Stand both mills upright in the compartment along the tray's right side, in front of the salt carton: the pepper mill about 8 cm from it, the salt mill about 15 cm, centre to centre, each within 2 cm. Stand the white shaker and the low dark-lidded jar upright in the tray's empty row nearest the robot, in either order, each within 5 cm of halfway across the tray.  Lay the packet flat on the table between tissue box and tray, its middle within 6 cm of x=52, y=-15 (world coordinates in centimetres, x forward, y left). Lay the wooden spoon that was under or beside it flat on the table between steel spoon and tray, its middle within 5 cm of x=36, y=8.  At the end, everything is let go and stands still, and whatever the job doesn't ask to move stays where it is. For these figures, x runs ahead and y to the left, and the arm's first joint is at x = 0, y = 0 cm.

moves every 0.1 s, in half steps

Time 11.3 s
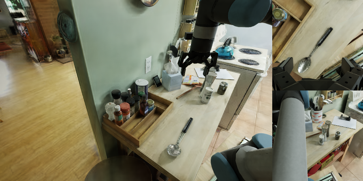C535 R563574383500600499600500498085

R513496515
R526490532500498500500
R553498566500496500500
R571510587500492500500
R586522604500490500500
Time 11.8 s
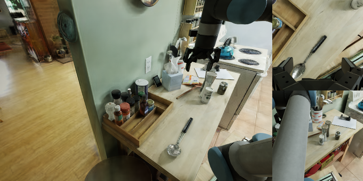C535 R572574396500600500600500502085

R588524606500488500500
R588528610498488500500
R588528610498488500500
R588530610498488500500
R588528608500488500500
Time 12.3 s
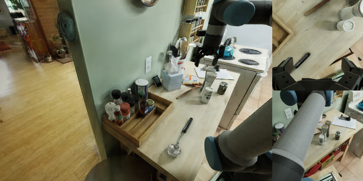C535 R590579418500600500599500510085

R586530608500486500500
R586528608500486500500
R586530610500486500500
R588530610500488500500
R586532610500488500500
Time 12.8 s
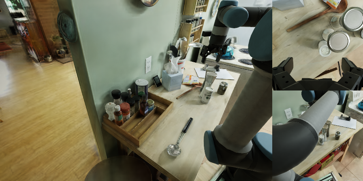C535 R612585445500600501598500521085

R586532608498488502500
R580532600498490502500
R573532591498492500500
R551530564
R533528542
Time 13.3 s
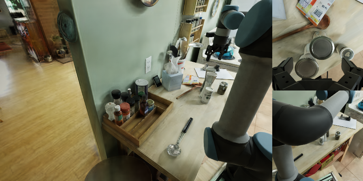C535 R627592465500600500596500528085

R515518517
R509510507
R502504500
R502504500
R502504500
R500504500
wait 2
R500532500500504502500
R500562500500510502500
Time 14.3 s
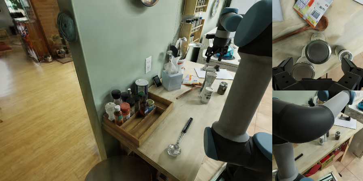C535 R629596467500600500596500526085

R502596500500514500500
R502606500500514500500
R500588500500508500500
R498562500
R498530500
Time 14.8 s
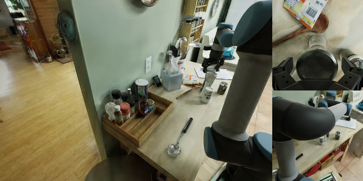C535 R629614467499600500598500520085

R500516498
R500504498500500500460
R498502498500500500460
R498502498500500500460
R498502498498500500460
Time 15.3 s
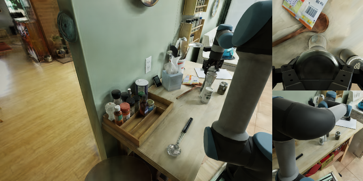C535 R629615467499600500598501520054

R500500498500500500460
R500500500500500500460
R500498500500500500460
R500498500500500500460
R500498500
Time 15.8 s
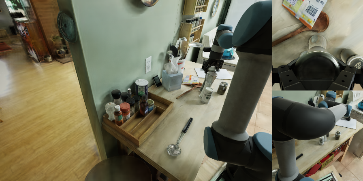C535 R629616467499600500598501520050

hold
hold
hold
R498472502
R496448504500498500490
R471414514500492500490
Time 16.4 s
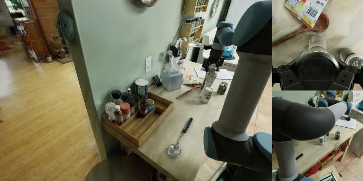C535 R628610467499600499598501520050

R445402522500486500490
R405408517502480500490
R382428505502478500490
R365454486500476500490
R362464476500476500490
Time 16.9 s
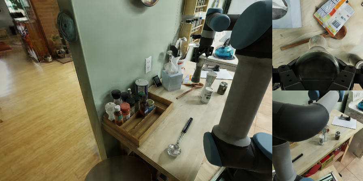C535 R608595469499600500594501534050

R361476462500474500490
R362480456502472500490
R366488448500470500490
R367492441500470500490
R369496435500470500490
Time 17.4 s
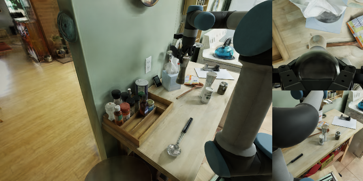C535 R575591458499600499583501555050

R371500433500472500490
R373504429500472500490
R374506427500474500490
R376510423502474500490
R378514423502476500490
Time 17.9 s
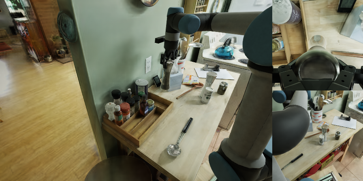C535 R546592442499600500570500572050

R390524426500480500490
R403530431500486500490
R436536452500492500490
R460538469500494500490
R485526489
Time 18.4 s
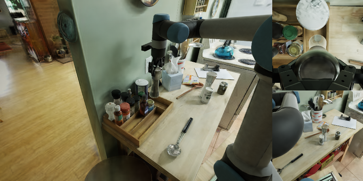C535 R529598430499600500563500578050

R494514494
R500506500
R500506500
R500506500
R500504500
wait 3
R494524504
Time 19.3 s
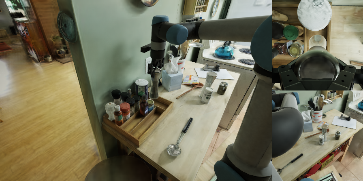C535 R529599430499600500562500578050

R487544509
R489566509
R492572505
R498558500
R500538500
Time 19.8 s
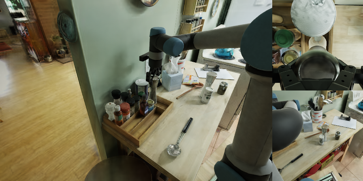C535 R527612431499600500562500578050

R500514498
R500510498
hold
hold
R500500500500500498531
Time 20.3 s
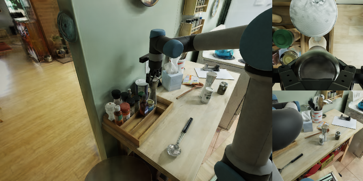C535 R527614431499600500562500578050

R500500500500500498531
R500500500500500500531
R500498502500500500524
R500498500500500500513
hold
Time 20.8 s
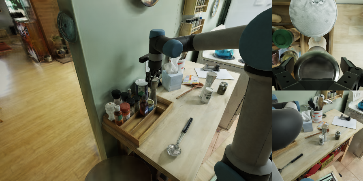C535 R527614431500600500562500578081

hold
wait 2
R500472500
R500444500
R510400503
R522376504
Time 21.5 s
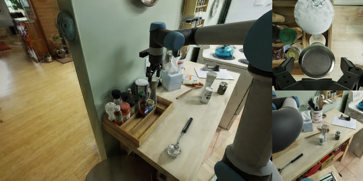C535 R527606431500600499562500578082

R565384511
R599410515
R636448522
R644468524
R650492525
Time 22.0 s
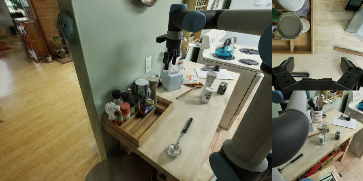C535 R553587435500600500562500578082

R650500525
R650508527
R651510529
R649514529
R649516529
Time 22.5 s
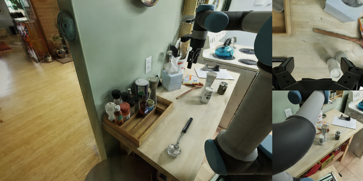C535 R587589442500600500562500578082

R649518531
R649518533
R639522532
R630524529
R594526521
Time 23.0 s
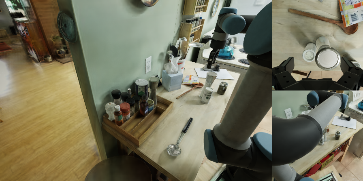C535 R615593448500600500562500578082

R563526515
R527518508
R512510505
R502504500
R502504500
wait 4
R500528500
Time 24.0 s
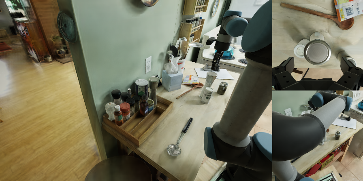C535 R623596450500600500562500578082

R498554502
R498584502
R498594502
R498578500
R498554500
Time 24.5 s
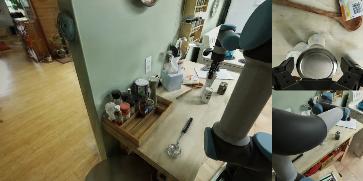C535 R623612451500600500562500578082

R498524500
R498514498
R498502500500500500460
R498502500500500500460
R498500500500500500460
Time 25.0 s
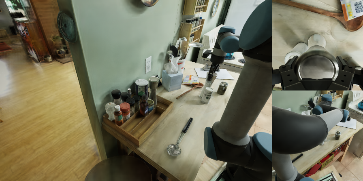C535 R623615450500600500562500578060

R498500500500500500460
R500500500500500500460
R500500500500500500460
R500500500500500500460
hold
R500474500
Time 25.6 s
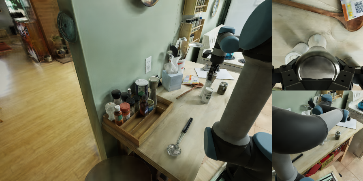C535 R623615450500600500562500578054

R500450500
R498406502
R496378502
R480358505
R465358509
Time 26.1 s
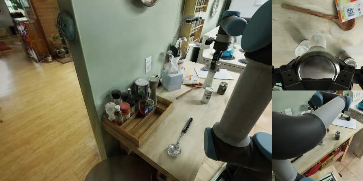C535 R621593451500600499562501578054

R428380507
R404402503
R377446489
R368472480
R363504466
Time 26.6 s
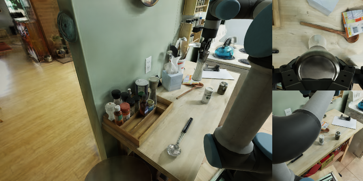C535 R597579449500600499562501578054

R367514462
R372526451
R374530447
R377536439
R381538436
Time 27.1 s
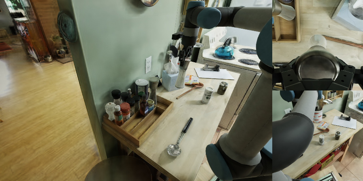C535 R568586438500600499562501578054

R385540432
R387542430
R399542431
R411540434
R438532452
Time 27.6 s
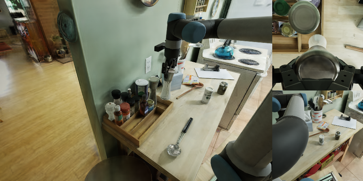C535 R545597423500600499562501578054

R459524467
R483512485
R493506492
hold
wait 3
R500520500
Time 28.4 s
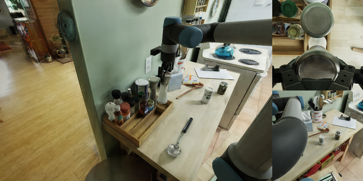C535 R541599420500600500562500578054

R500544500
R500566500
R500570500
R500554500
R500536500
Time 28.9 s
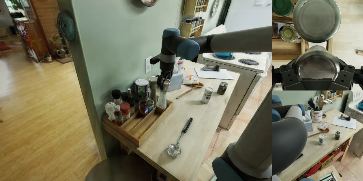C535 R541612420500600500562500578054

R500516500
R500510500
R500506500
R500504500
R500504500500500500528
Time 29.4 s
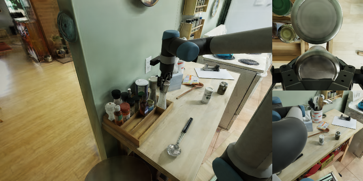C535 R541613420500600500562500578054

R500502500500500500528
R500502500500500500528
R500500500498500500522
R500500500498500500510
hold
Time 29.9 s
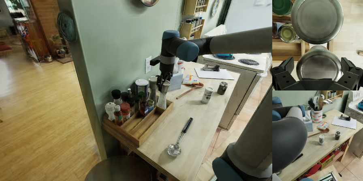C535 R541613420500600499562501578082

hold
hold
R500474500
R502448500
R519416507
R537404511
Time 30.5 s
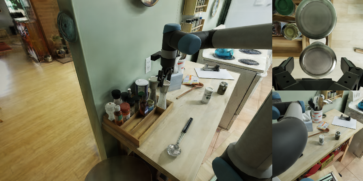C535 R543604420500600499562501578082

R580422526
R611450534
R637484542
R639500542
R642518544
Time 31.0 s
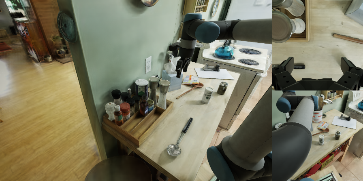C535 R569597429500600499562501578082

R640524544
R640528544
R638530544
R638534546
R636538548
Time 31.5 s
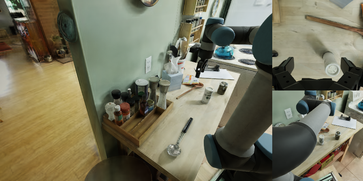C535 R600604439500600500562501578082

R636538548
R636540548
R636538548
R636538550
R634538552
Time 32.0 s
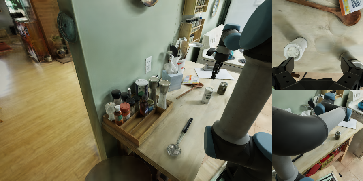C535 R628612449500600499562501578082

R636538554
R626538551
R618536548
R583532534
R558528524
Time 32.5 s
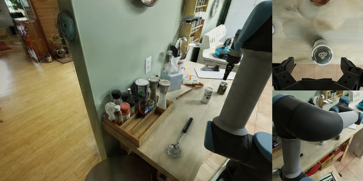C535 R656621460500600499562501578082

R525516510
R512506505
hold
hold
R502522502
R502544502
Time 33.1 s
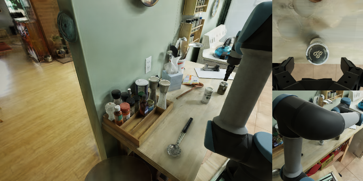C535 R658624462500600499562501578082

R500572500
R500582498
R500570498
R500550498
R498524498
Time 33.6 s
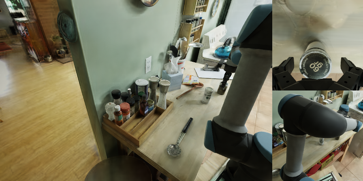C535 R658638462500600500562500578082

R498516496
R498504496500500500460
R498500496500500500460
R498500496500500500460
R498500498500500500460
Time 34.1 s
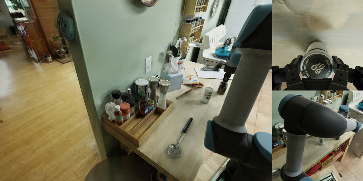C535 R658638462500600500562500578051

R500500498500500500460
R500498498500500500460
R498498498500500500460
R498498500500500500460
hold
R498474498
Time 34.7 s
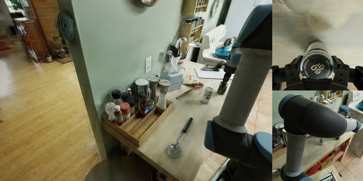C535 R658638461500600500562500578050

R498448498
R483408489
R467386482
R437382462
R418396452
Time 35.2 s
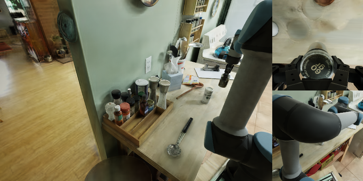C535 R651618457500600499562501578050

R397422439
R387438434
R378458429
R377468429
R377480429
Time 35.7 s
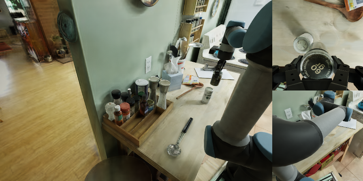C535 R625606441500600500562500578050

R374486427
R374494427
R372498427
R374504427
R374508427
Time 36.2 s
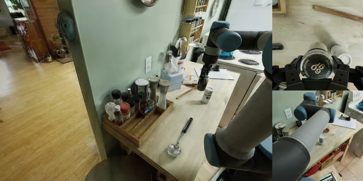C535 R596605425500600500562500578050

R374512427
R373514429
R373516429
R375518431
R375520431
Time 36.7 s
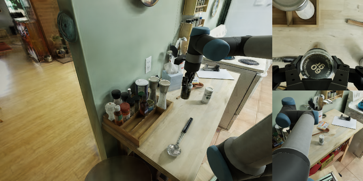C535 R568608409500600500562500578050

R373522431
R373526433
R373530433
R375534435
R373534435
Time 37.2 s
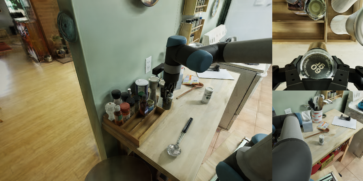C535 R539614394500600500562500578050

R384532442
R392532448
R423528463
R444526476
R475514492
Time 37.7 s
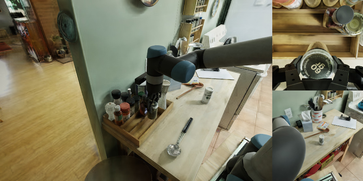C535 R521621384500600500562500578050

R488506497
hold
hold
R496516500
R494532498
R496546496
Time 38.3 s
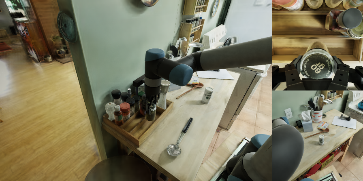C535 R519623384500600500562500578050

R500550496
R502552498
R502552498
R502542498
R502530498
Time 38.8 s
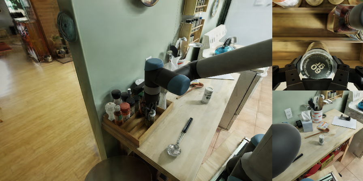C535 R519634384500600500562500578050

R502518498
R502512498
R502508496
R502506498
R502506498500500500520
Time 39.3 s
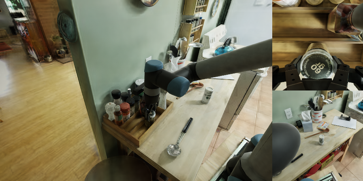C535 R519635384500600500562500578050

R502504498500500500520
R502504498500500500520
R502502498500500500514
hold
hold
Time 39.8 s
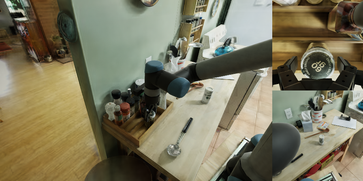C535 R519636384500600500562500578070

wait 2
R500474500
R500448500
R519426511500504500500
R540422521500506500500
R579434544500512500500
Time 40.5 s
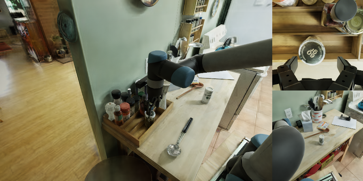C535 R524624386500600500564500576070

R604448557500516500500
R625466567500522500500
R629476567500522500500
R629484569500524502500
R631488569500524500500
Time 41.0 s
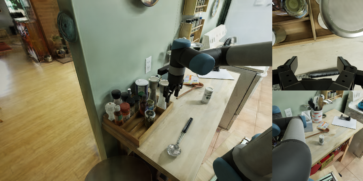C535 R551618401500600500576501565070

R629490569500526500500
R631492567500526500500
R631494567500528500500
R631494567500528500500
R629494567500526500500
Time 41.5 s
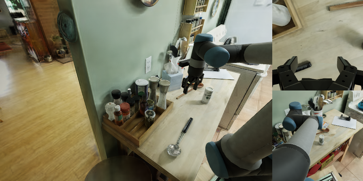C535 R581616416500600500588500547070

R629494569500524500500
R629494569500522500500
R631494571500522500500
R621496565500518500500
R613498562500516500500
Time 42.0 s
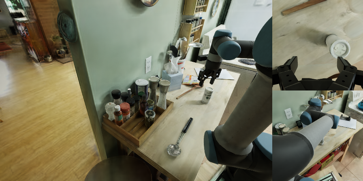C535 R609615431500600500595501532070

R582504546500510500500
R559510534500506500500
R525508516
R513502507
R502498502
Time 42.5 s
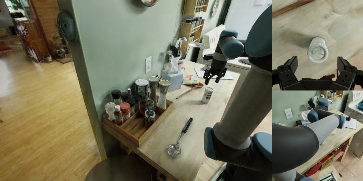C535 R619617436499600500596501528070

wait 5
R500520502
R500538502
R500560500
R500564498
R500556498
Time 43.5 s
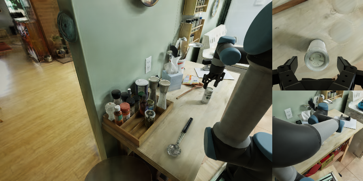C535 R619626437500600500596500528070

R500540498
R500522498
R500512496
R500504496500500500460
R500500496500500500460
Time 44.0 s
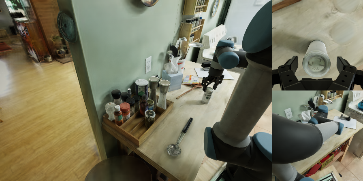C535 R619629437500600500596500528069

R500500498500500500460
R500500498500500500460
R500500498500500500460
R500500498500500500460
R492480495500500500460
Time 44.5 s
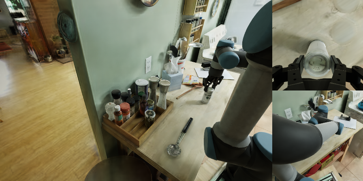C535 R619629436500600500596500528046

R485460491
R444446472
R409448457
R375456441
R369464437
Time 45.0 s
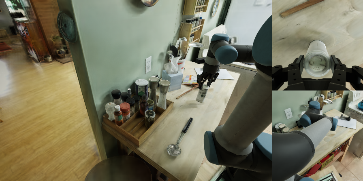C535 R602619428500600500596500528046

R363472434
R361476434
R361480436
R361482436
R359484436
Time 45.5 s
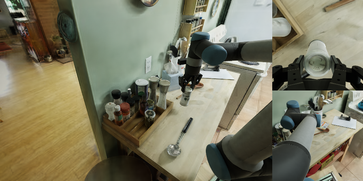C535 R571614414500600500596500528046

R359482438
R359484440
R359486440
R366492444
R374494447
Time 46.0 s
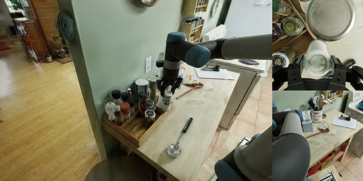C535 R540611400500600500596500528046

R407502463
R434508475
R471508490
R486502497
hold
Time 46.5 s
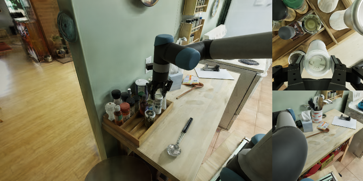C535 R529612396500600500596500528046

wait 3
R498516500
R498532500
R498546498
R500550498
R500552498
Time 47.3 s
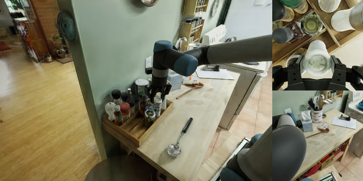C535 R529620396500600501596500528046

R500552498
R500540498
R502528498
R502516498
R502512498
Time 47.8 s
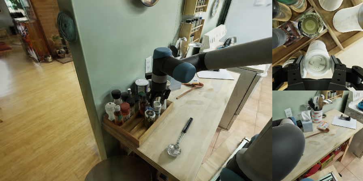C535 R528626397500600501596500528046

R502508498
R502506498
R502504498498500500518
R502504498498500500518
R502502498500500500518
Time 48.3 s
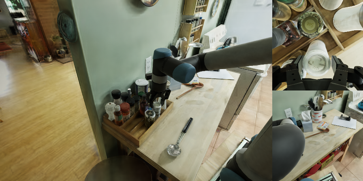C535 R529627396499600500596501528050

R500502498500500500513
hold
hold
hold
hold
R502476502500502500500
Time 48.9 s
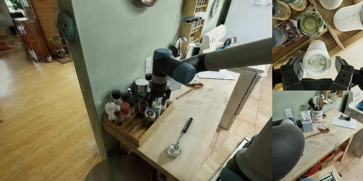C535 R529627396500600500596501528063

R506454502500504500500
R539438507500512500500
R571440511502518500500
R610458528502530500500
R625478537500534500500
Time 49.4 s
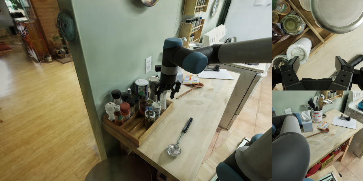C535 R542616399500600500599500515063

R632498555500542500500
R627502561500544500500
R620510574500548500474
R616512580500548500474
R609518588500550500476
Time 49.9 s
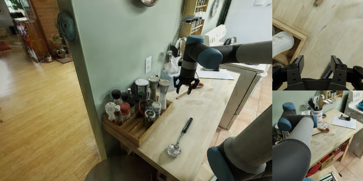C535 R570618415500600500598500480043

R605518595500552500490
R596520603500552500500
R590520610500550500500
R583520616502548500500
R577520619500548500500
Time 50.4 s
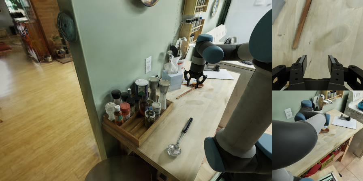C535 R591622439500600500582500443038

R569522623500544500500
R565522626500542500500
R553524620502534500500
R544524611500528500500
R528524580500518500500
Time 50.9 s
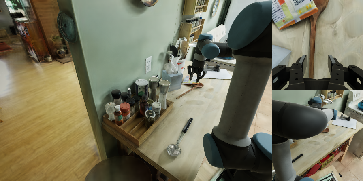C535 R603627465500600500564500423038

R520522555500512500500
R508514524
R505506512
hold
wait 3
R500524502
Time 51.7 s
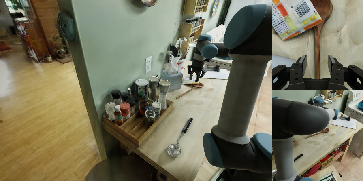C535 R605630470500600500561500421038

R498550502
R498580500
R498592498
R498580496
R498560496
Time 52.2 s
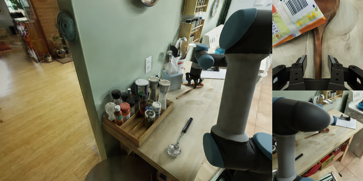C535 R605646471500600501561501420038

R498540496
R498534496
R498520496
R498510494
R498504494
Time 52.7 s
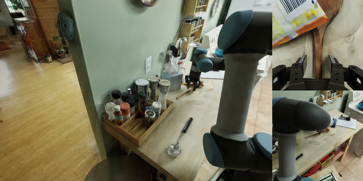C535 R605651471500600501561500420038

R498504496
hold
R498502496
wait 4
R500498500500498500462
R500498500500498500462
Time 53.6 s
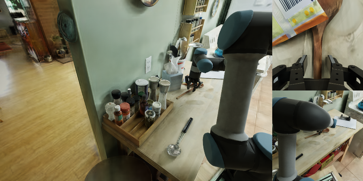C535 R605651470500600500561500421037

R500498500500500500463
R500498502500500500478
R500498502500500500485
R500498502500500500485
R500500500500500500485
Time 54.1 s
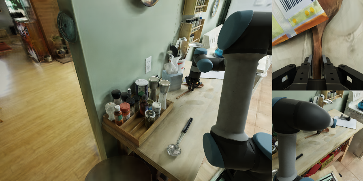C535 R605651470500600500561500421014

hold
R515494485
R528490470
R545488453
R552490446
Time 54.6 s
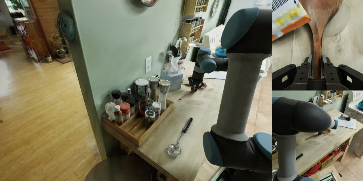C535 R610649464500600500561500421014

R549484430
R538478419
R499474398500496500490
R467476384500494500490
R435478378500492500490
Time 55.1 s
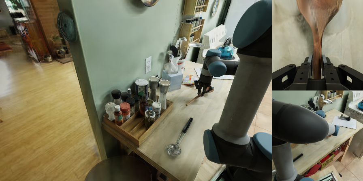C535 R613645446500600500563500422014

R425480383502492500490
R414482388500490500490
R410484390500490500490
R404486395500490500490
R400488395500490500490
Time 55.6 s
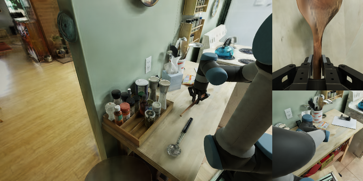C535 R591641418500600500569500428014

R398492397500490500490
R396494397500490500490
R397498401500490500490
R395498401500490500490
R393504406498490500490
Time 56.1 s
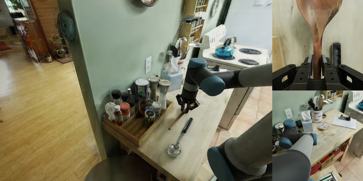C535 R567639396500600501575501433014

R391506406498492500490
R395518411498494500490
R400528417500494500490
R430546443
R457556465
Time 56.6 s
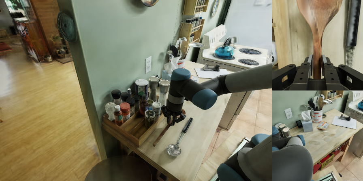C535 R546644379499600501578501437014

R487550487
R496538494
R502520498
R502512498
R502506498498500500523
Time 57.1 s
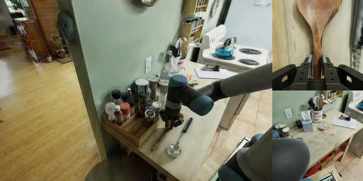C535 R545650378499600501578501437014

R502504498498500500523
R502502498500500500523
R502502500500500498515
hold
hold
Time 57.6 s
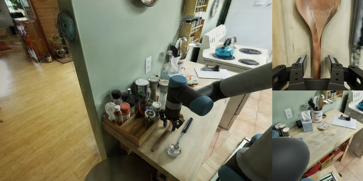C535 R545651378500600500578500437037

hold
hold
R509476509502500504500
R516456521504498506500
R546442557509498511500
R568446583511498513500
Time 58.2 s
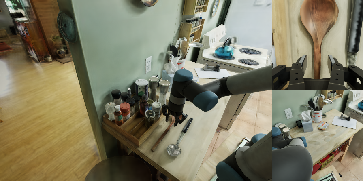C535 R550644384495600503578506438037

R588456608515498519500
R590468610518498521500
R593480616520498525500
R592482614520498525500
R591486616520496529500
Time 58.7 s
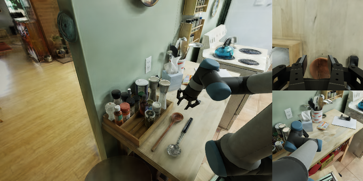C535 R568637407480597516577526441037

R590488614520496529500
R591492618522496530500
R591492618522496530500
R591494620522496530500
R591492620522496530500
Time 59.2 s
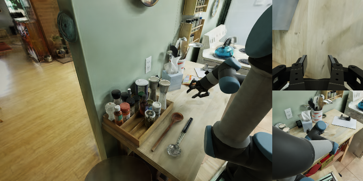C535 R591635436455583532568555452037

R591492620522496530500
R591494620522496532500
R591496620520496531500
R589496620520498531500
R589496622518498529500
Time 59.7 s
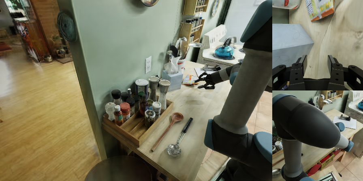C535 R611633463436564543553577465037

R589498622518498529500
R589500622516496525500
R587500620516496523500
R580502612511498519500
R574506605511498517500
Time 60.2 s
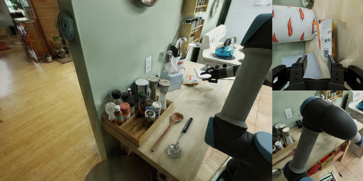C535 R630633490424545548538589476037

R552512578507500512500
R536516556505500508500
R516512523
R507508510
hold
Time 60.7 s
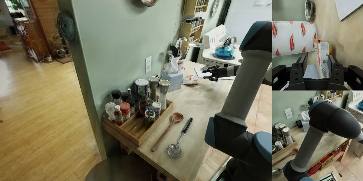C535 R635634499422540549534592479037

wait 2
R498520502
R496536502
R488550507
R483552509
R469540518
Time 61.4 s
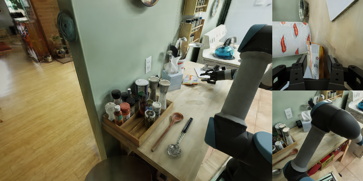C535 R634642500423540549534592479037

R460526523
R456512525
R460506523
R469502518
R475502516
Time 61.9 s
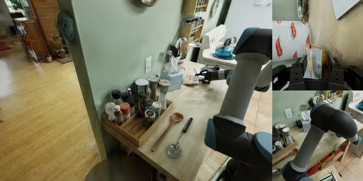C535 R626645505422540549534592478037

R485502509
R490502505
R496500502500498500463
R498500500500498500463
R498502500500500500464
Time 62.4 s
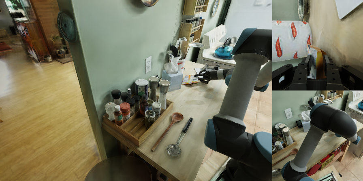C535 R624645506422540548534592479015

R498502500500500500478
R498500500500500500491
R498502500500498500492
R500502500500500500492
hold
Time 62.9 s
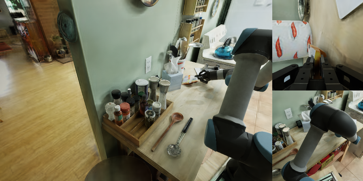C535 R624645506422540548534592479008

hold
hold
hold
R500478500
R500454500
R500428476
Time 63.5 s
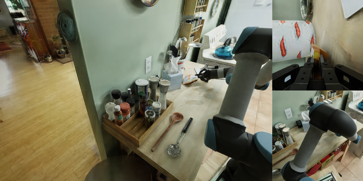C535 R624641505422540548534592478006

R503420452500502500493
R496424412502504498495
R490436388502504498495
R473452372502504498495
R465460372
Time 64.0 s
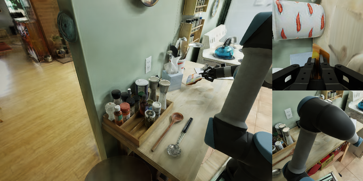C535 R620628483423541550534591477005

R445470378502506500495
R433474383502506500495
R414484394502506500495
R405490403502506500495
R392500420
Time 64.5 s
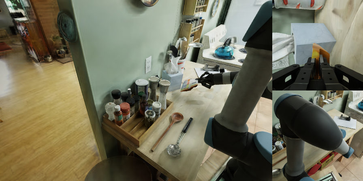C535 R602625458425540553532591476005

R385506430502504500495
R386522450502504500495
R393534462
R430554481
R465564490
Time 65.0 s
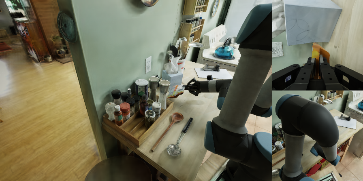C535 R581633449427540555532592476005

R492560499
R496546498
R498532500
R500530500
R500526500500500500530
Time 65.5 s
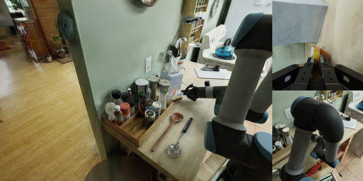C535 R580643449427540555532592476007

R500524500498500500530
R500512500498500500529
R500504502500500500519
R500498502502500500508
hold
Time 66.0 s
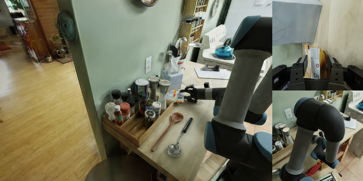C535 R580645449427540555532592476036

hold
hold
R519498487
R536498473
R551482462495500492500
R553464462489500485500
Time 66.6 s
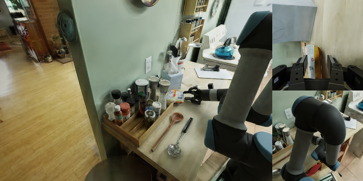C535 R585645445427541554532591475036

R546426469480500469500
R536404475473500460500
R523388484471500454540
R517390489471500458540
R508418495482500471540
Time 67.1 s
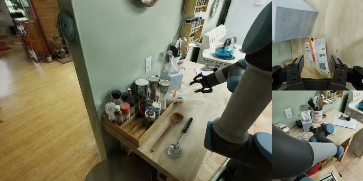C535 R593624439444572541558569456054

R504442500489500483537
R502476502498500494525
R502486502498500496514
hold
hold
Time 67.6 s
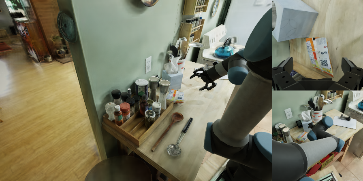C535 R593619439448577538561564454085

hold
hold
hold
hold
hold
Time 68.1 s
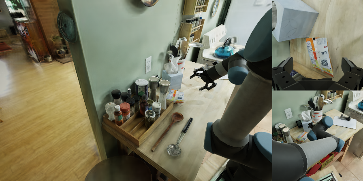C535 R593619439448577538561564454085

hold
hold
hold
hold
hold
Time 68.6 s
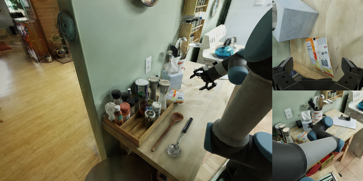C535 R593619439448577538561564454085

hold
hold
hold
hold
hold
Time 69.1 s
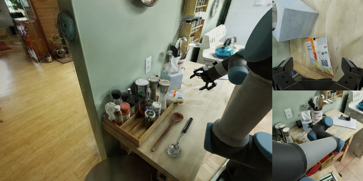C535 R593619439448577538561564454085

done
